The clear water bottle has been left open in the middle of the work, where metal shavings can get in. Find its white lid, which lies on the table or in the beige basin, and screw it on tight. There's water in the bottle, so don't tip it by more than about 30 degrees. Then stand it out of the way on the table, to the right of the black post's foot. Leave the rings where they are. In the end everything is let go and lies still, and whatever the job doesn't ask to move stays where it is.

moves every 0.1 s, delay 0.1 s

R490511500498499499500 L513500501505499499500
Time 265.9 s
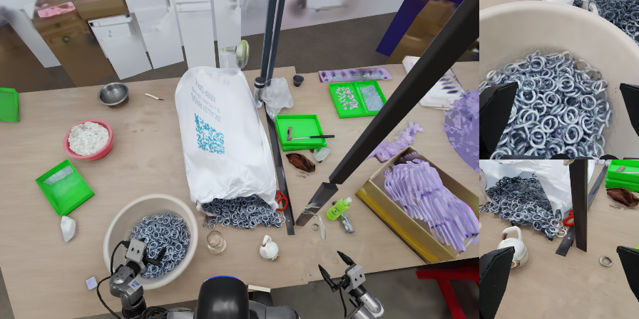C561 R576729279449528581585506552082e562723214 L425732292530558576594497466081e426732230

R480523501495499498500 L525500502509498498500
R472531501493498497500 L534498502512497498500
R470532501493497496500e489503486 L534498502512496499500
R470531501494498496500e489502487 L534498501512496499500
R470530501496498496500 L534499501512497499500
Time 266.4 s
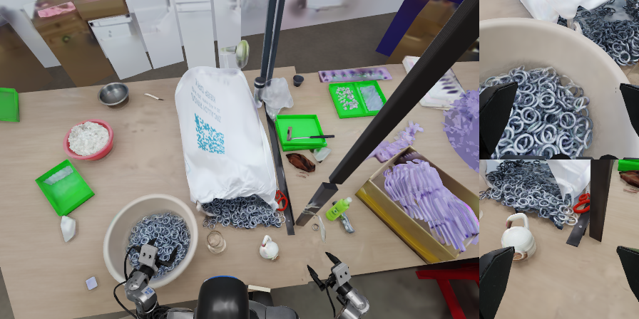C561 R567741279449538577585508552082e558726211 L436733292527545585596496472081e429734225

R468528503499499496500 L540497498512498500500e483456425
R469531501498500495500 L548492498514499496500
R468530500499500495500 L551489500515498488500
R468530501500499495500 L544487504517496488500
R467530502501499496500 L539494499514495490500
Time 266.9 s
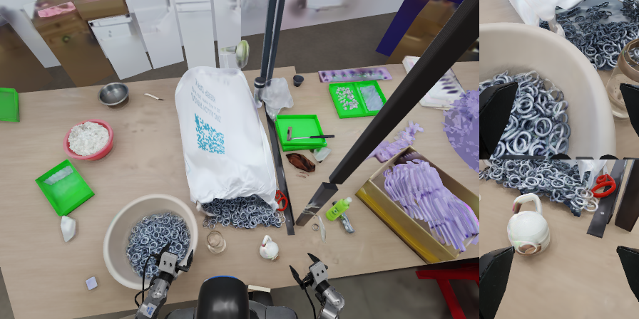C561 R554753280452542577586505551082e549730208 L452736290525537590596504471081e422716209

R467530502501499497500 L533499495512494492500
R468529502 L530505491509495494500
R471527503 L527510488505497496500e506532508
R473523503501497500500 L524513487502499497500e511531498
R477519503501497500500 L520511489501500499500
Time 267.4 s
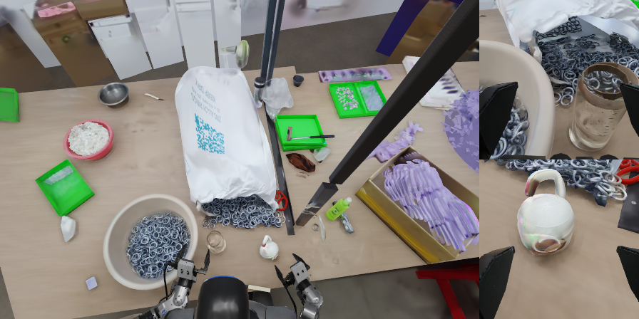C561 R542766282453543577586502551082e541733208 L464737288521521595598500478081e418716219

R483513501 L514507493
R489506501 L512506494502501500500
R493501501 L511506494
R494499501 L510505494503501500500
R494499501 L510503495503501499500
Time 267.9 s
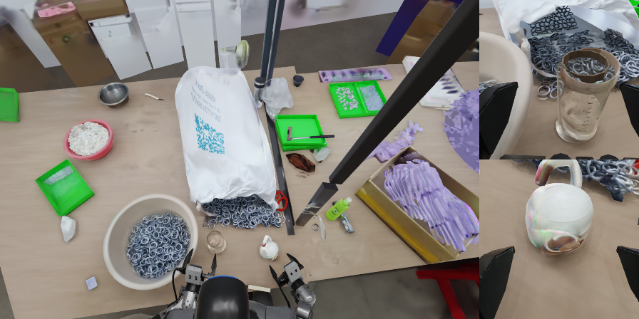C561 R539769282452543577585501552082e539735209 L468742285520520596598501479081e422724217

R494499501 L509502496503500499500
R494499501 L508502496
R496499501 L508501496502501499500
R497499501 L508502496502501499500
R498499500 L507500497502501498500
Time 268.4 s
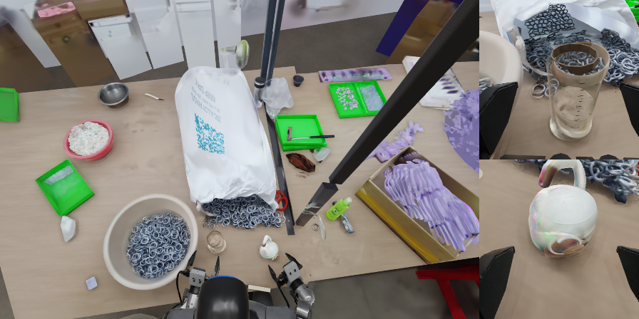C561 R538769282452542577585502553082e539735209 L471743284520518596598502479081e424726216

L505499498
L503497498
L503497498
L503497498
L503497499
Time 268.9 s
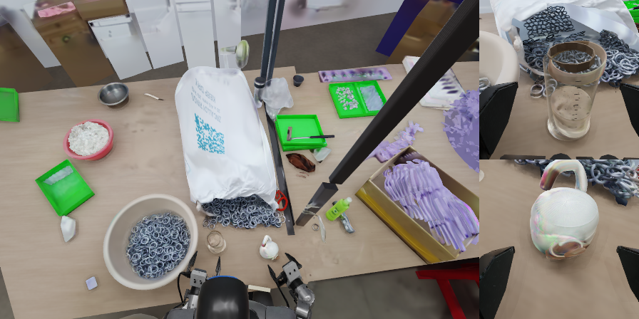C561 R538769282451542577585502553082e539735209 L471744284521516596598501479081e425727215

L502497499
L502498499
hold
hold
hold
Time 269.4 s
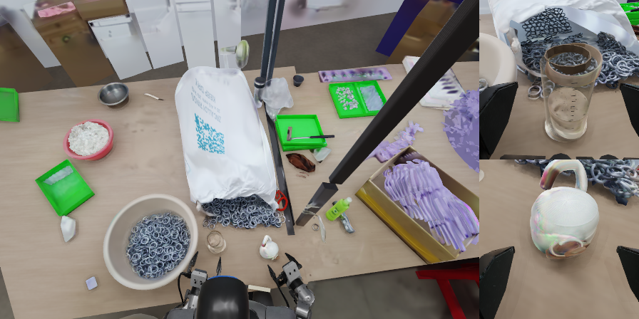C561 R538769282451542577585502553082e540735210 L472743284521516596598500478081e426728215

hold
R500501504500492500500 L503512501503499500500
R500502507501485499500 L507525501505498499500
R500503509501481499500 L505539504505498500500
R500502509501481501500 L502543506505498501500
R500501505500487501500 L499532505504498501500
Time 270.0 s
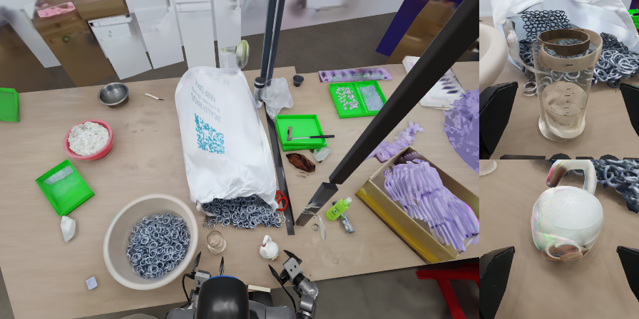C561 R538770285437543564571499570082e546736216 L474754286518508598598499482081e432734216

R500502505500488501500 L500527508503498501500
R498501507500485501500 L500525513502498501500
R496503511501487500500 L501523521
R493505509500492501500 L501518523
R493504506500497501500 L499512516
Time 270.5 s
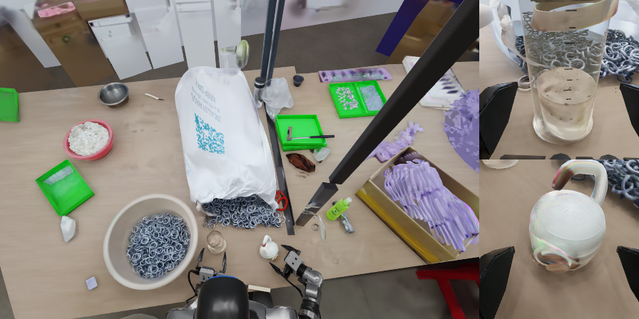C561 R537771288427542553559500581082e551737224 L475761292517504598599500483081e438740220

R493505506 L498510514e509506506
R492505507 L498509514498498500500e510506506
R492504508 L498508516
R494503507 L498508513
R494503507 L498507508
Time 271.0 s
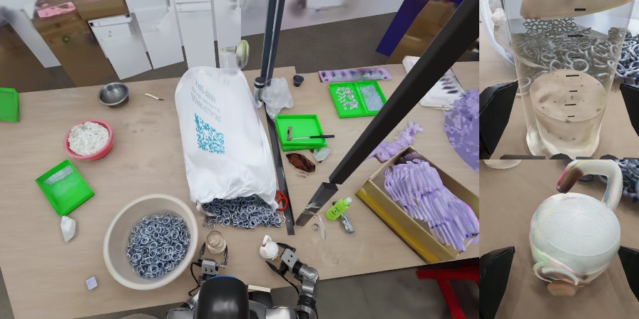C561 R533774290426542552557500582082e550738227 L476764298516504599599500484081e441743224

R495503506 L498505504
R495502506 L498503502
R495502506 L498502501
R495501507 L498502502
R495502507 L498502502
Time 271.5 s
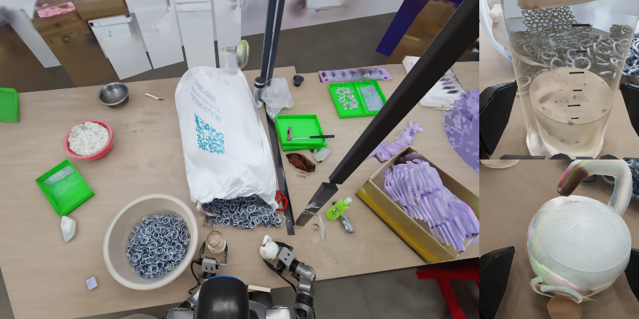C561 R531775291426543552557500582082e549738228 L476764299516505599599500484081e441743224

R497501505 L498502501
R498500504
R500498503501500500460 L500501500500500501460
R500498503501500500460 L500500500500500501460
R500498503500499500460 L500500500500500500460
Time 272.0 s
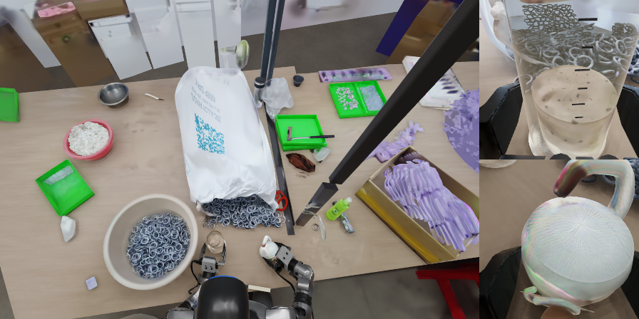C561 R530776292426543552558500582065e548739228 L475765299515506599599500485064e441743225

R500498503500499500460 L500500500500500500460
R500499502500500500460 L500500500500500500460
R501500501500500500460 L500500500500500500460
hold
hold
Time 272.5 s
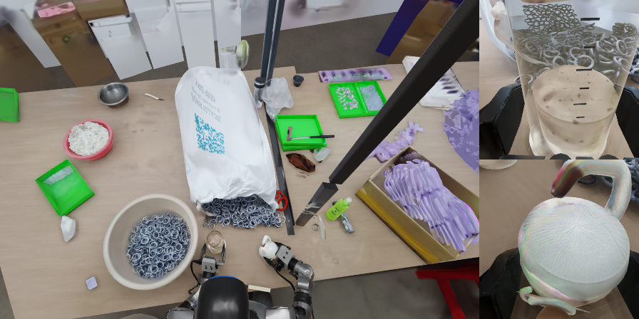C561 R530776293426543552557500582065e548739228 L475765299515506599599500485064e441743225

hold
hold
R502484499 L503497501
R505469497 L505495502
R504471498 L504495502
R500470501502498501490 L509495503501505500490
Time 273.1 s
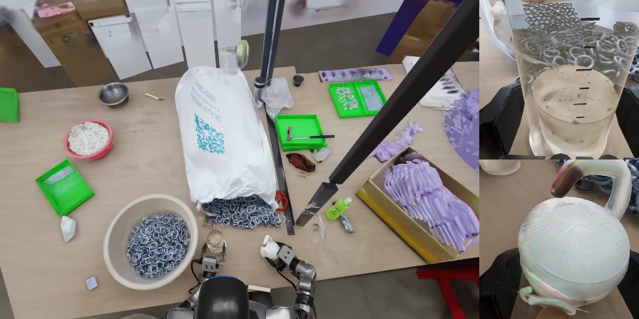C561 R531769292426543551557499582065e550738227 L476765299514507599599501486064e441743225

R497468501502496500490 L514494504502510499490
R491465503504490499490 L519494505502516499490
R484467506505486498490 L519495506501518499490
R479468508503483498490 L518495507502518498490
R476467507500482498490 L519495506501518498490
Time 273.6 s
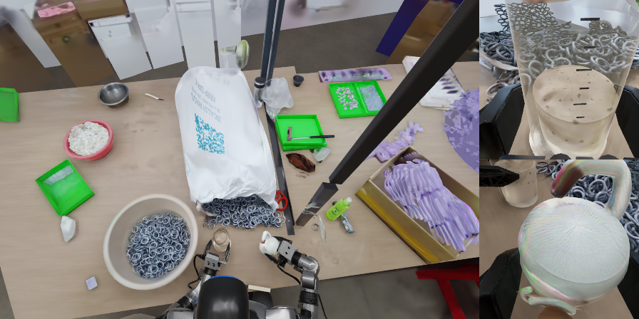C561 R526753296419543539540492591065e555734232 L484765302537508592593501463064e439742229

R483477503498488499490e515489521 L512495504502512498490
R484477502495489499490e516485523 L512495503502511498490
R482473502492489499490 L513495505502512498490
R481471504493489500490 L512495505502512498490
R480474502491487500490 L512495505501513498490
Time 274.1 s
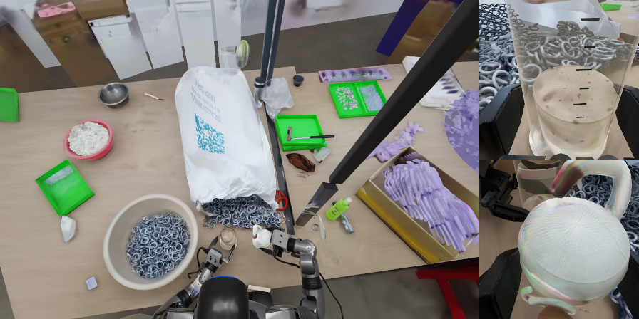C561 R519742298415548522523496597065e561729243 L489765303553508585585500447064e438742234

R481477504492486500490e504478535 L513495505501513498490
R485482504493489500490e505478529 L511495504502511499490
R486490503494489502490 L509496504502510499490
R484494505496489504490 L508496504502509499490
R485493507499489504490 L508496505501509498490
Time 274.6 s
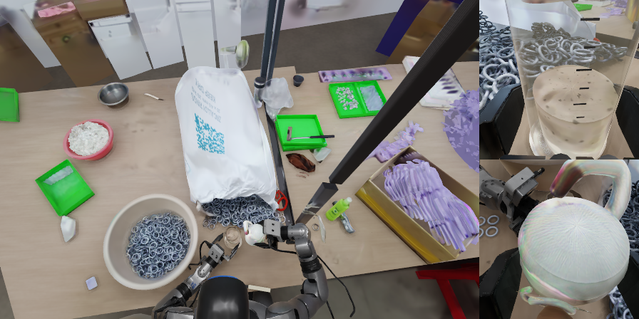C561 R512735300412548501503503600065e562722256 L494765304566508574575500433064e438742238

R491497505499493502490e498490513 L505496503501505498490
R493498505500494502490e499489511 L502498502e504502500
R493497505501494503490 L501498502
R490497506501494505490 L500499502
R492497506501495504490 L499500502
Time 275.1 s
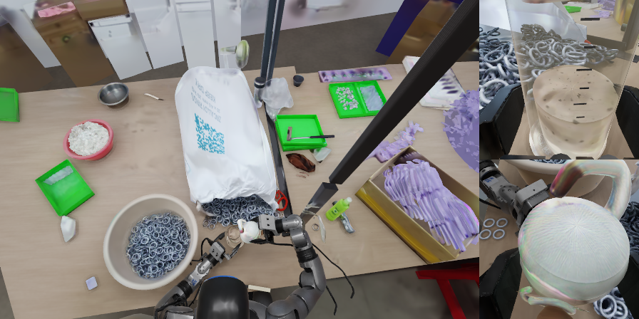C561 R507735302411545490491504599065e559719262 L496765305570506571572498430064e439742240

R493497506501496503490e497492510 L498500502
R494497506502496502490e498490510 L498501502
R493496505501495503490 L499502502
R494495505501497503490 L499501502
R497495504 L498501502
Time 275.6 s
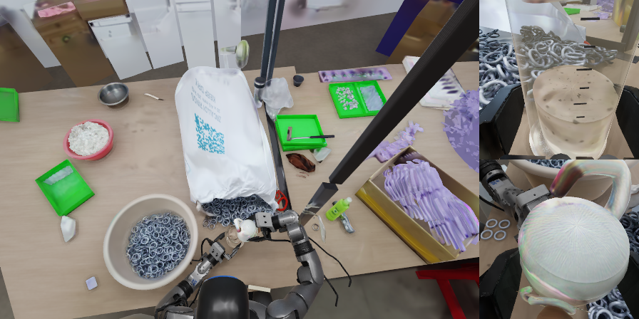C561 R505736303411543484484504599065e558718265 L496765305570505572572498430064e440742240

R499495503 L499501502
R499494503
R498494503 L499501501
R498494503 L498501501
R499495503
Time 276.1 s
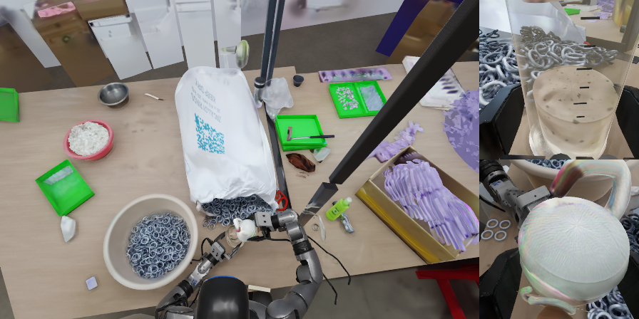C561 R505736303411543484484504599065e557718266 L496765305570505571571499430064e440742240

R500496502
R500497501
hold
hold
hold
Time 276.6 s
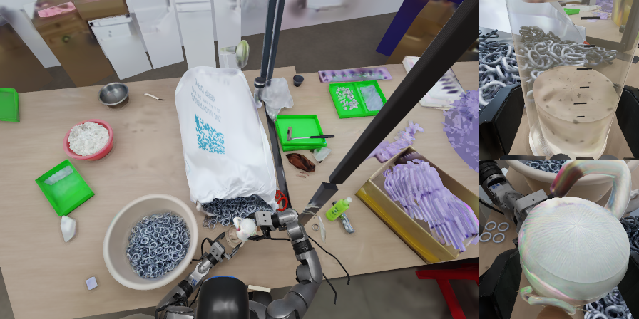C561 R505734304411542484484502599065e556718267 L496765305570505571571499430064e440742240

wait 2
R487500498500497500490
R474500495500494500490
R466502492500491500490
R470506493500493498490
R478506495499495498490e490495509
R489509498499498497490e496494506
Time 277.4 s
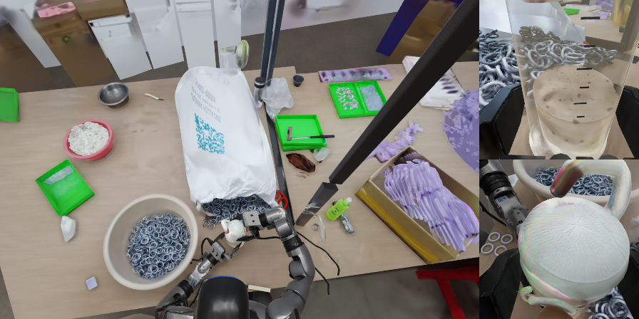C561 R493734302412541475474501596065e552718270 L496765305570505571571499430064e440742240

R494510499
R497511499
R498510500
R500511500
R500512500
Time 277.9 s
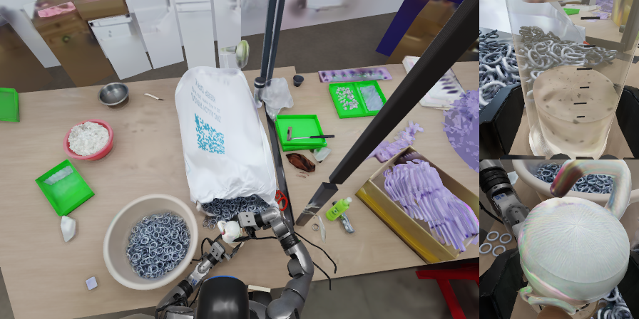C561 R491736301413541474472503596065e551717271 L496765305570505571571499430064e440742240

R501513500
R501513500e501498501
R501513500e501497501
R500511499
R501512499
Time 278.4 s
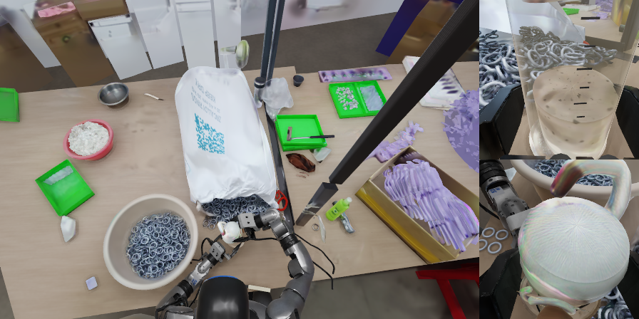C561 R491740302413542475473502596065e551717271 L496765305570505571571499430064e440742240

R501511499
R501509499
R501507499
R501506499
R501506499
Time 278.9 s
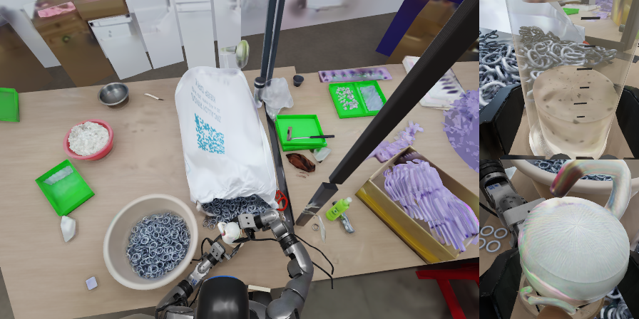C561 R491742302413541475473502596065e550718271 L496765305570505571571499430064e440742240

R501505499
R501505499
R501504499
R501504499
R501504499
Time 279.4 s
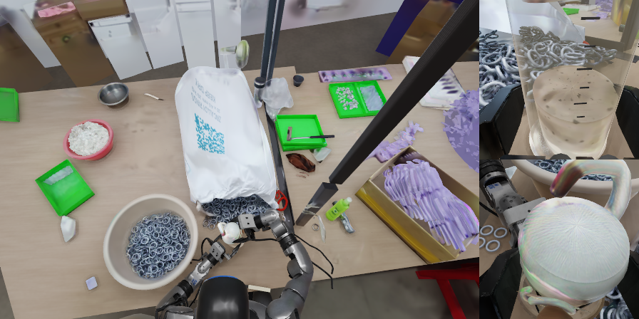C561 R491742302413541475473501596065e551718270 L496765305570505571571499430064e440742240

R501504499
R501503499
R501504499
R501503499
R501503499
R501504499
R501503499
R501503500499507499490 L500500500500499500490
R500503501499514499490 L500500500500497500490
R500503501499519499490 L500500500500496500490
R500503502498521499490 L500500500500495500490
R501503502497522499490 L500500500500495500490
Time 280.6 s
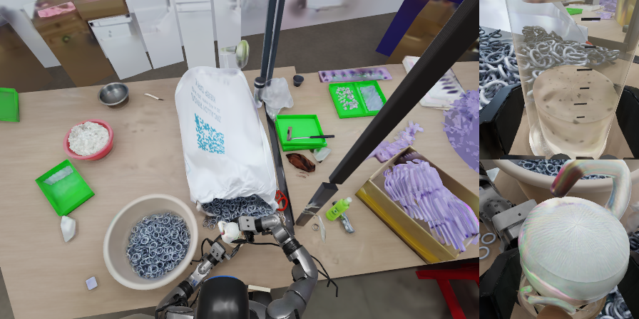C561 R491742302409541492491499600065e555720266 L496765305568505574574499432064e440743239

R501503501497522499490 L501500500500495501490
R502503501497522499490 L501500500500496501490
R502503501497521499490 L502500499501496500490
R503503501497521499490 L502500499501496500490
R503503501497521499490 L502500499500496500490
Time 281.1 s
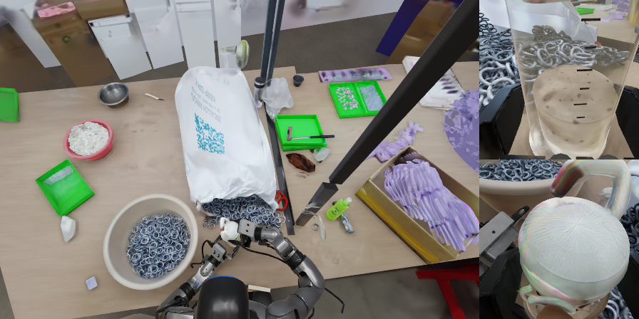C561 R490742304411541522523499597065e559723260 L495765305561505579579500438064e441743238

R504503501497521499490 L502500499500496500490
R503503501497521498490 L502500499500496500490
R504503500498521498490 L502500499500496500490
R504503499498521499490 L502500499500496500490
R504503499498520499490e488519488 L502499498500496499490
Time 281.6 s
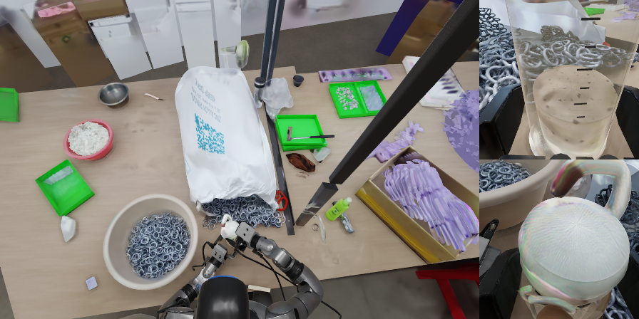C561 R491742305423541549553500584065e557728255 L495765305556505583583500444064e442744237

R504503499498520499490e484519489 L502500499500496499490
R505504500498520498490 L502500499500496500490
R504504499498520498490 L503500499500496500490
R504504498498520499490 L502500500500495500490
R505504499498520498490 L503499500500495500490
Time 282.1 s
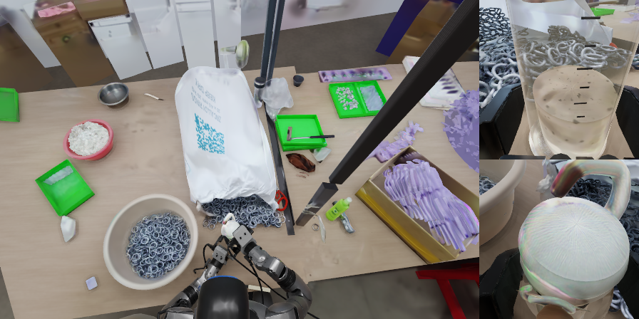C561 R491742306442541570577500564065e550735251 L495765305551505586586500449064e443744236

R504504498498513498490 L502499500500497500490
R503504498498506498490
R502504497 L502499500
R502504497 L502499500
R502504497 L502500499
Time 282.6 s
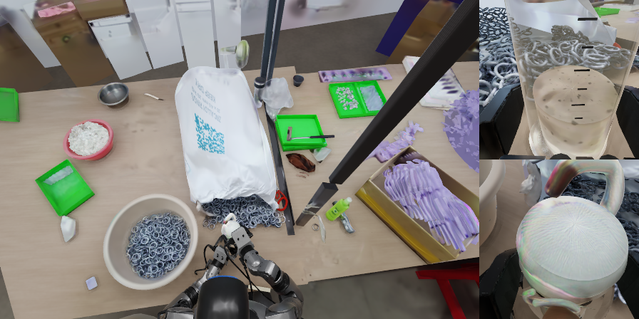C561 R492742306449542575583500556066e545738250 L495765305549505587587501451065e444745235

R502503497
R501503498
R501503498
R501503499
R500502499
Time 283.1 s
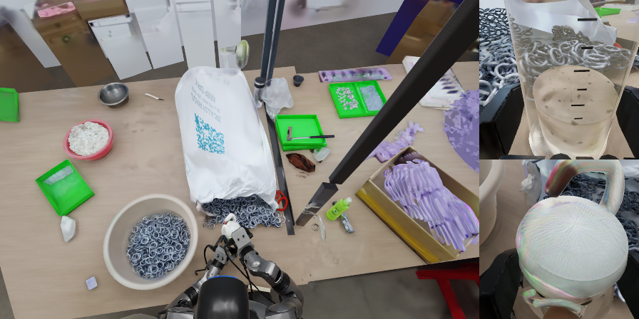C561 R492742306450542575583500555066e545738250 L495765305548505587587501451065e444745235

R500502499
R500502499
R500502499
R500502499
R500502499
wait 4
L500500500500500500518
L500500500500500500518
R500502499 L501500500500500500515
R499502499 L504492500503503498500
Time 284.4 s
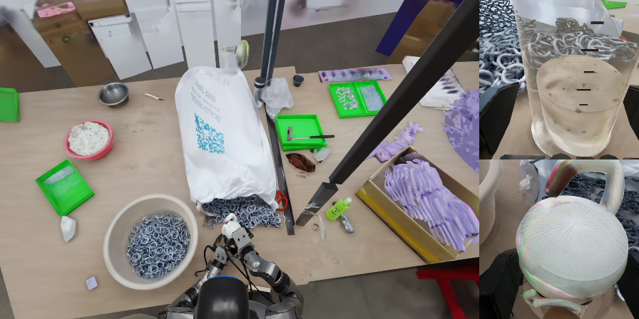C561 R492742306451542576584501554066e545738249 L494767305546508588589500454081e445745235

R499502499 L503492500503502499500
L503493501502502499500
L502495501
hold
hold
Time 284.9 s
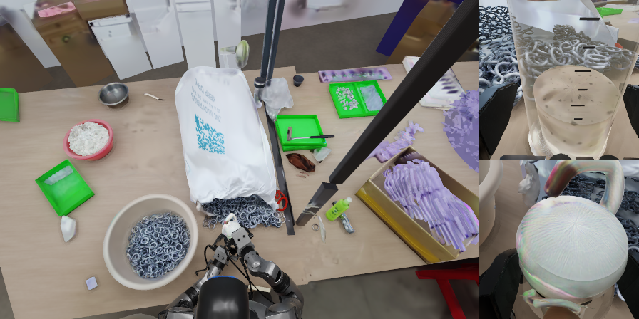C561 R492742306451542576584501554066e545738249 L495765305548506588588500452081e444745235

L496500492
L492500484
R500495500 L489497477
R500488500 L489493475
R510485498500501500490 L488489473
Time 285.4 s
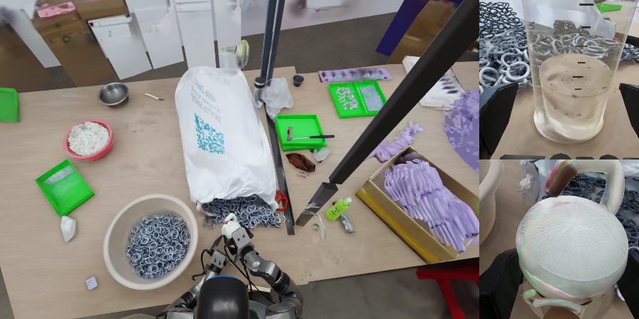C561 R493742305451545575584500555066e546738249 L491765299548507588588500452081e441743230

R520482499502503502490 L488487472
R531481501504506503490 L493489481
R537481504505508503490 L498493492
R538480504506508504490 L501497498
R537480502506507505490e530488480 L500500498
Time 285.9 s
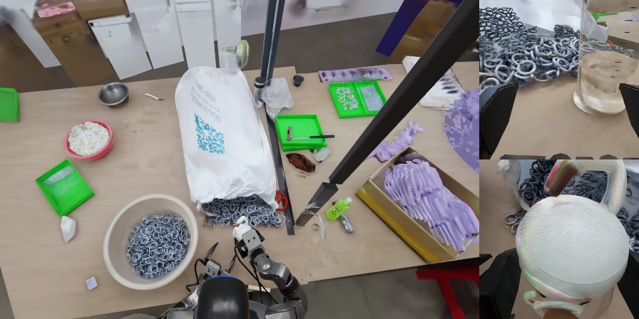C561 R507742302458550576587499549066e551736244 L487762292548506587588499452081e436740225

R538479501507508505490e530485476 L500500498
R536478501507508506490 L500500498
R535478500508508506490 L500501498
R536478499508508505490
R537478498509508503490
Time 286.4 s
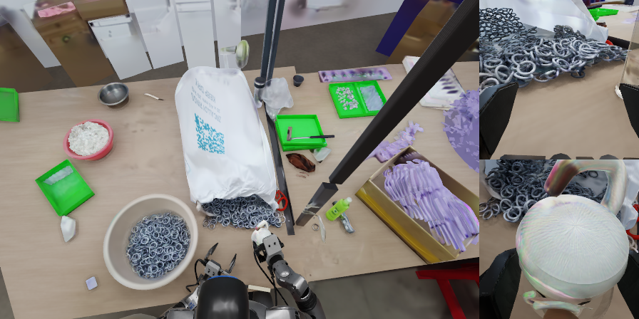C561 R524742297465551579592502539066e561730230 L487762292548505587588499452081e436740225

R538478498510509502490
R539479498510509502490
R539478498511509501490e505478465
R540479499510508500490e503478469
R541479501511508500490
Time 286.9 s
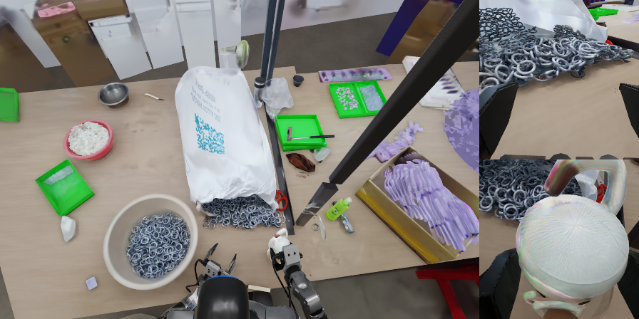C561 R541742291475552582596504527066e562723214 L487762292548506587588500452081e436740224

R541479503511508500490
R542479504511508499490
R542480505510508498490
R542480506510508498490
R543481507509508498490e503492497
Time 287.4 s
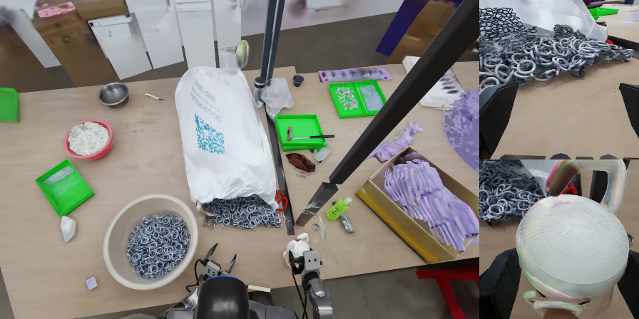C561 R558740288486549586599504514066e561717207 L487762292548506588588500452081e436740224

R544483508508507498490e505492501
R544482510509507497490
R544481513509507498490
R545482515509507497490
R540481516509506496490
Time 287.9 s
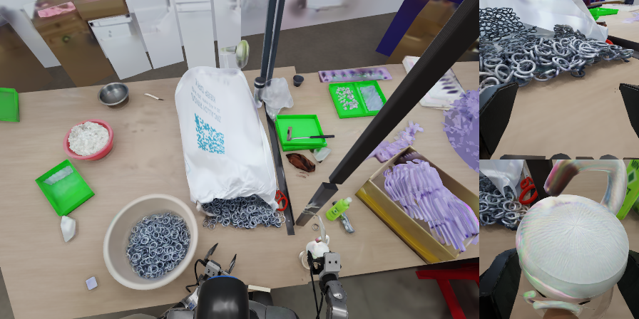C561 R576741288496550586600505502066e564715208 L487762292548506588588500452081e436740224

R538482520508506496490
R538483524508506496490
R530483522508505495490
R526487525507504496490
R525486533507503496490
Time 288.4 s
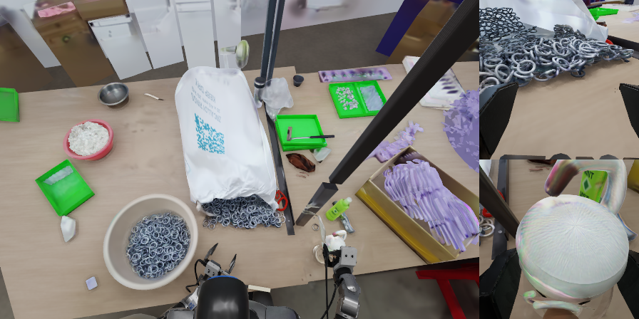C561 R589742294503549587600505494066e568716216 L487762292548506588588500452081e436740224

R521486527506503496490
R519487525506503496490
R516488525506503496490
R517490527505503496490
R515491519504503496490
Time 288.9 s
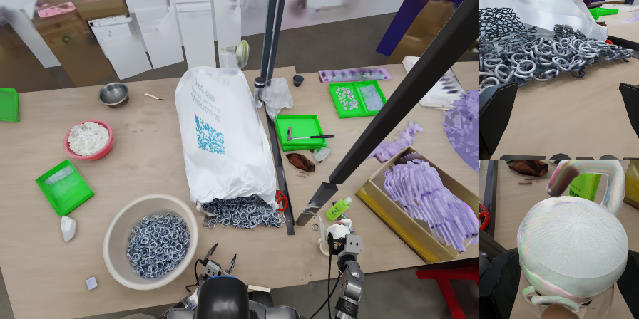C561 R595741305506546588599505491066e570716226 L487762292548506588588500452081e436740224

R514493515503503495490
R514495513503503495490
R514495512503503495490
R513496509502503496490
R512499505501503496490
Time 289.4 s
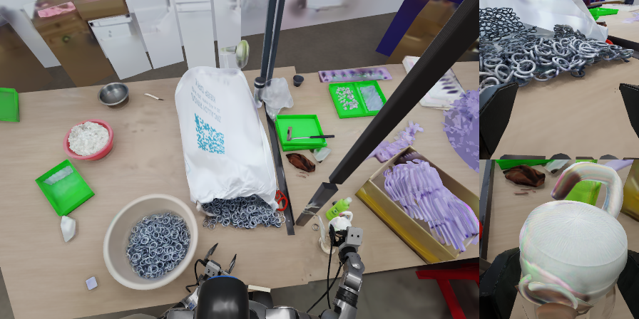C561 R597741311506544589599505491066e571717232 L487762292548506587588500452081e436740224

R510501502501503495490
R510502500501503495490
R509504499501503496490
R509505498500504497490
R509505498500504497490
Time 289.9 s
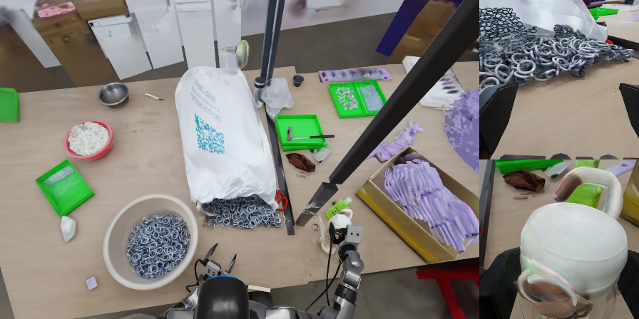C561 R597741313506541591600504492066e571717234 L487762292548506587588500452081e436740224

R509504498499503497490
R509504497499503497490
R509504496498503497490
R509503496498504497490
R509504496498504497490
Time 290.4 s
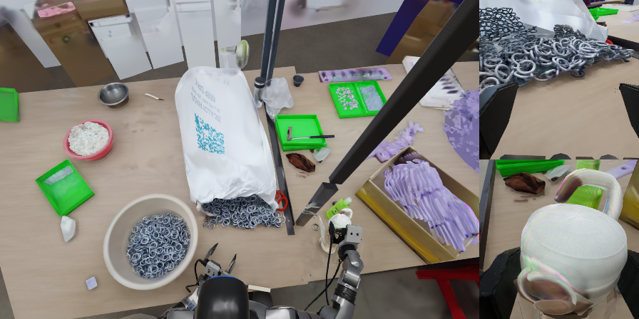C561 R597741313506541591600503492066e571718234 L487762292548506588588500452081e436740224

R509504496498504497490
R509504496498503497490
R509503496498503497490
R509503496498503497490
R509504496498504497490
R509503496498504497490
R509504496498503497490
R509504496498503497490
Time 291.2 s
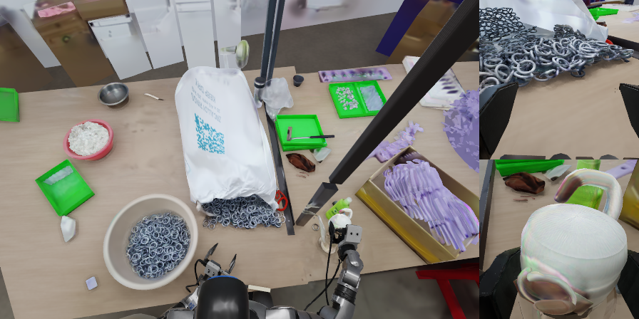C561 R597741313507541591600503491066e571718234 L487762292548506588588500452081e436740224

R510504496499503497490
R509503496498503497490
R509504496498504497490
R509504496498504497490
R509503496498504497490
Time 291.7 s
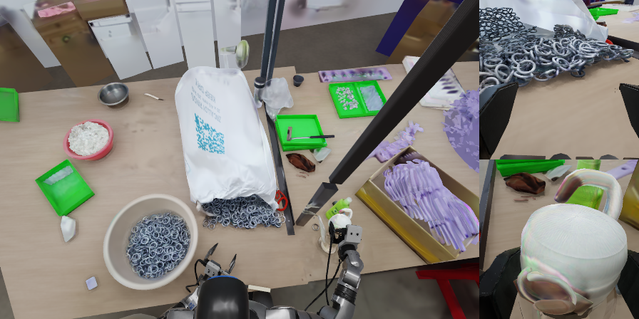C561 R597741313506541591600503492066e571718234 L487762292548506588588500452081e436740224

R509504496498504497490
R509503496498504497490
R509498496502504497490
R508493496506503497490
R508493497510503497490
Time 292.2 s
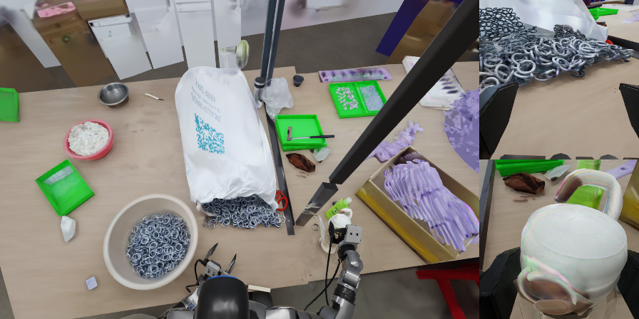C561 R597741313507538592600504491066e570719233 L487762292548506588588500452081e436740224

R508494499513503496490
R507495500514503496490
R508495500513503495490
R509498499508503496490
R509499499504503496490
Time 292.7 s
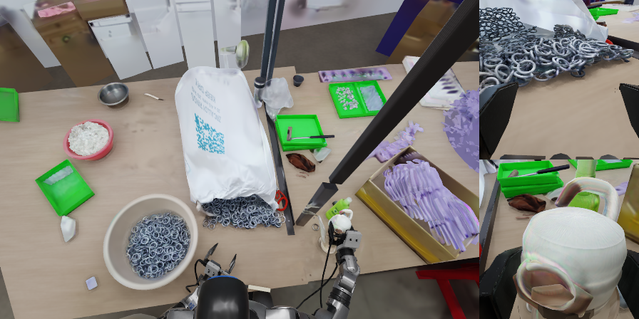C561 R597740313508523597600504491066e567723232 L487762292548506588588500452081e436740224

R509501499501503496490
R507503499500503497490
R507505498500503497490
R507506498500503497490
R507506497499503497490
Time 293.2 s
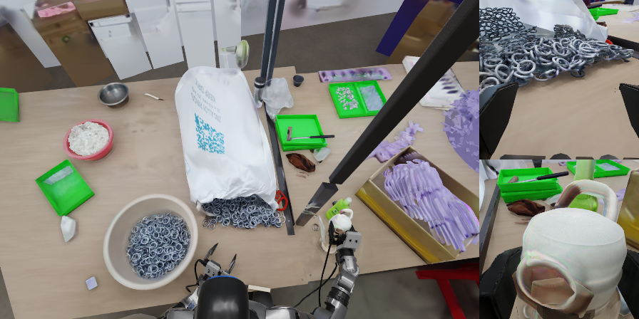C561 R597740314508520598600502491066e567724233 L487762292548506588588500452081e436740224

R508505497499503498490
R508505496498503498490
R508505496498504498490
R507505496498504498490
R507505496498504498490
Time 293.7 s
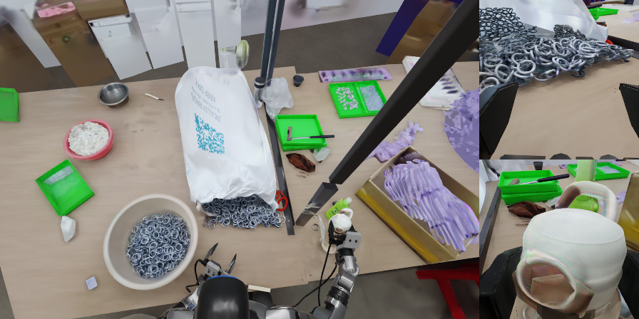C561 R597740314508519598600502491066e566724233 L487762292548506588588500452081e436740224

R507505496498503498490
R507505496498503498490
R508505496498503498490
R507505496498503498490
R507505496498503498490
R507505496498503498490
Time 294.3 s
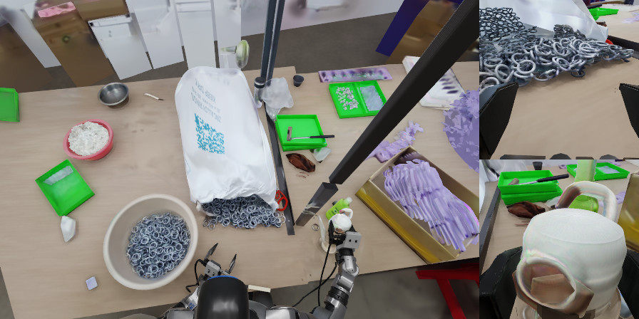C561 R597740314508519598600502491066e566724232 L487762292548506588588500452081e436740224

R507505496498503498490
R505504491498503498490
R503503485498503498490
R501502481498503498490
R501502482498503500490
R501502488499503500490
R502502490
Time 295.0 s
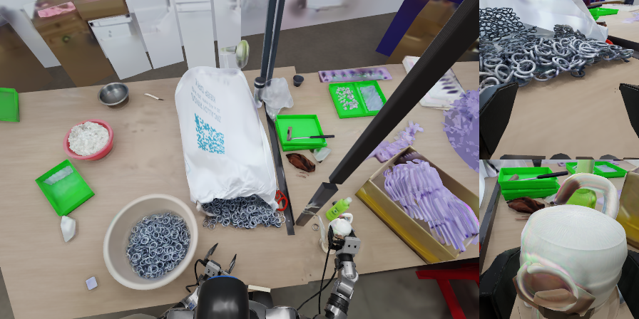C561 R596740308509520597600500490065e566724227 L487762292548506588588500452081e436740224

R502503489
R501503488
R502502492
R502502493
R502502491
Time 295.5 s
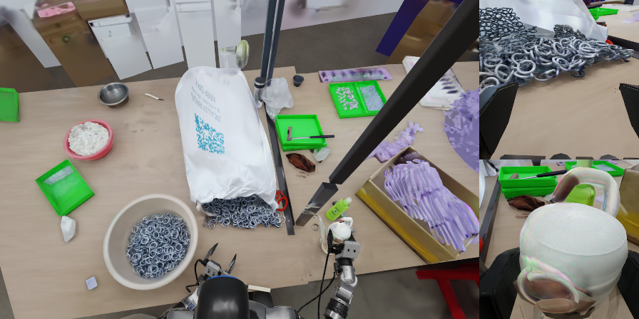C561 R595741306510520597599500490065e565725224 L487762292548506588588500452081e436740224

R502502489
R502502491
R503502494
R503501496
R503501497
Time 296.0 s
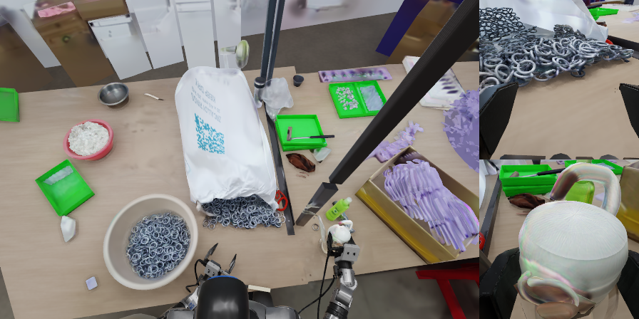C561 R595741303510521597599500490065e564725222 L487762292548506588588500452081e436740224

R504501497
R504501498
R504501498
R503501498
R503500498
R502500499
R502500499
R502500499
R502501499
R502501499
R502501499
R502500499
R502500499
hold
R502500499
R502500499499501500518
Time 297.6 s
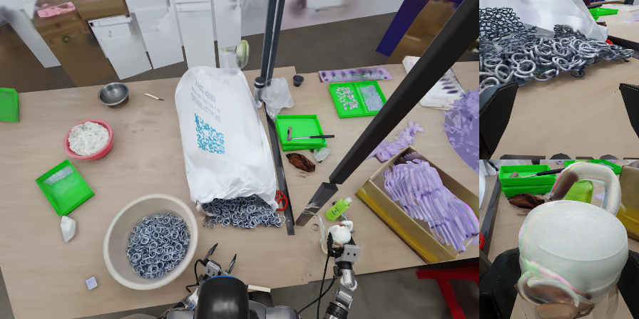C561 R595741303510520597599501489065e564725221 L487762292548506588588500452081e436740224

R502500499499501500518
R502500500500501500515
R498487506505498497500
R497486507506498497500
R498491504503498498500
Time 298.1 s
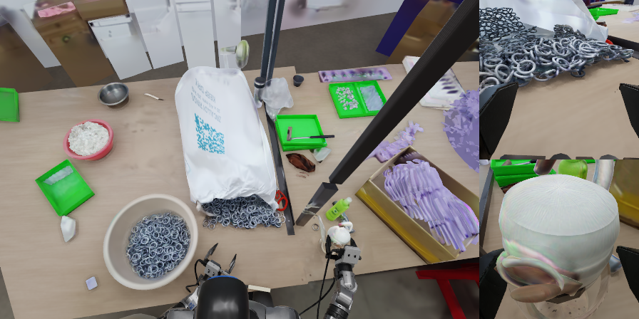C561 R596744301513525596599502486082e564725221 L487762292548506588588500452081e436740224

R498493503
R499497502
R499498501
R499498492
R498497483
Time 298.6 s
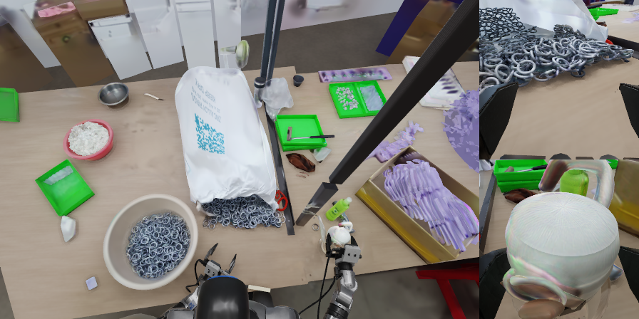C561 R596742302512523597599500488082e564724219 L487762292548506588588500452081e436740224

R497493476
R497491475
R498490482
R498492485
R499493486
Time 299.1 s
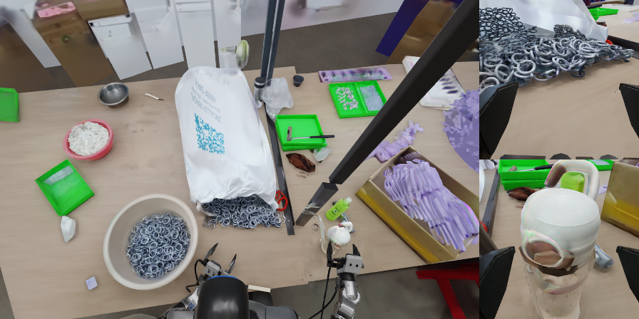C561 R595739293512523597599499488082e562722212 L487762292548506588588500452081e436740224

R499494486
R500495488
R500496489
R500497490
R500497490
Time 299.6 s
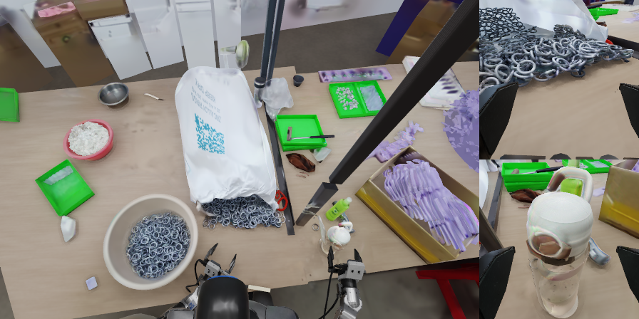C561 R594736288511522597599499489082e561720208 L487762292548506588588500452081e436740224

R500498490
R501499491
R501500494
R502501496
R502502496
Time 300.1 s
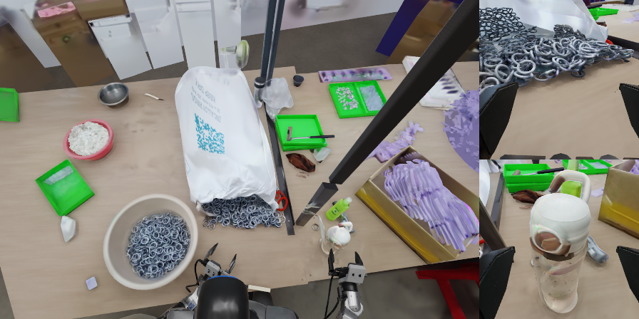C561 R593735286511522597599499489082e560719207 L487762292548506588588500452081e436740224

R502502496
R502502496
R502502497
R501501498
hold
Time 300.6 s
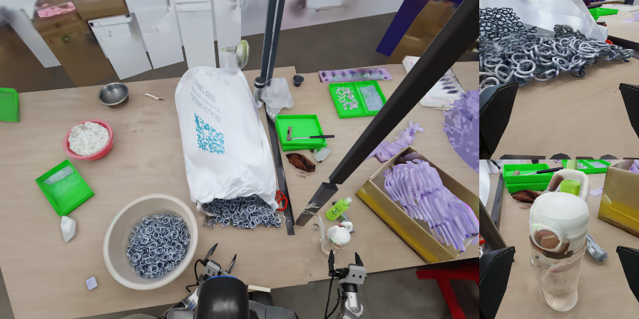C561 R594735286512522597599500488082e560719206 L487762292548506588588500452081e436740224

hold
hold
hold
hold
hold
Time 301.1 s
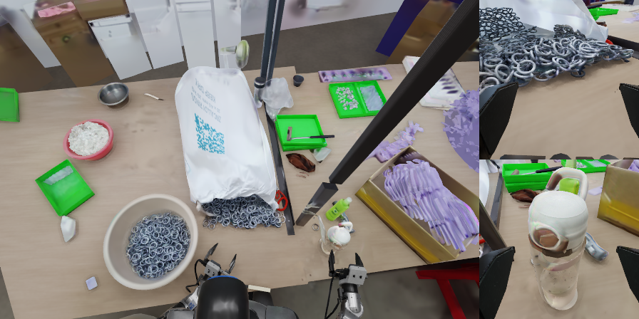C561 R594736285512522597599500488082e560719206 L487762292548506588588500452081e436740224

hold
hold
hold
hold
hold
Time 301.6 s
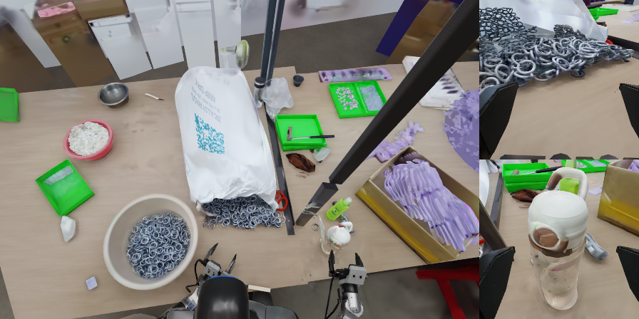C561 R594736285512522597599500488082e560719206 L487762292548506588588500452081e436740224

hold
hold
hold
hold
hold
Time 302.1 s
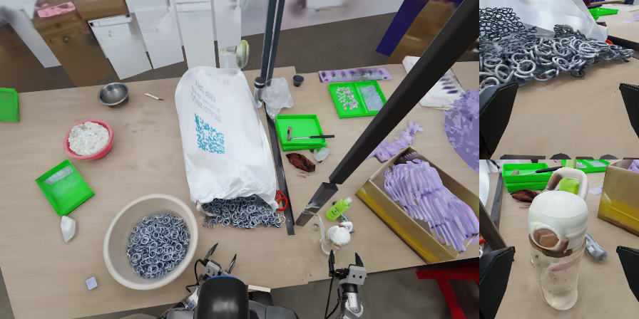C561 R594736285512522597599500488082e560719206 L487762292548506588588500452081e436740224

done
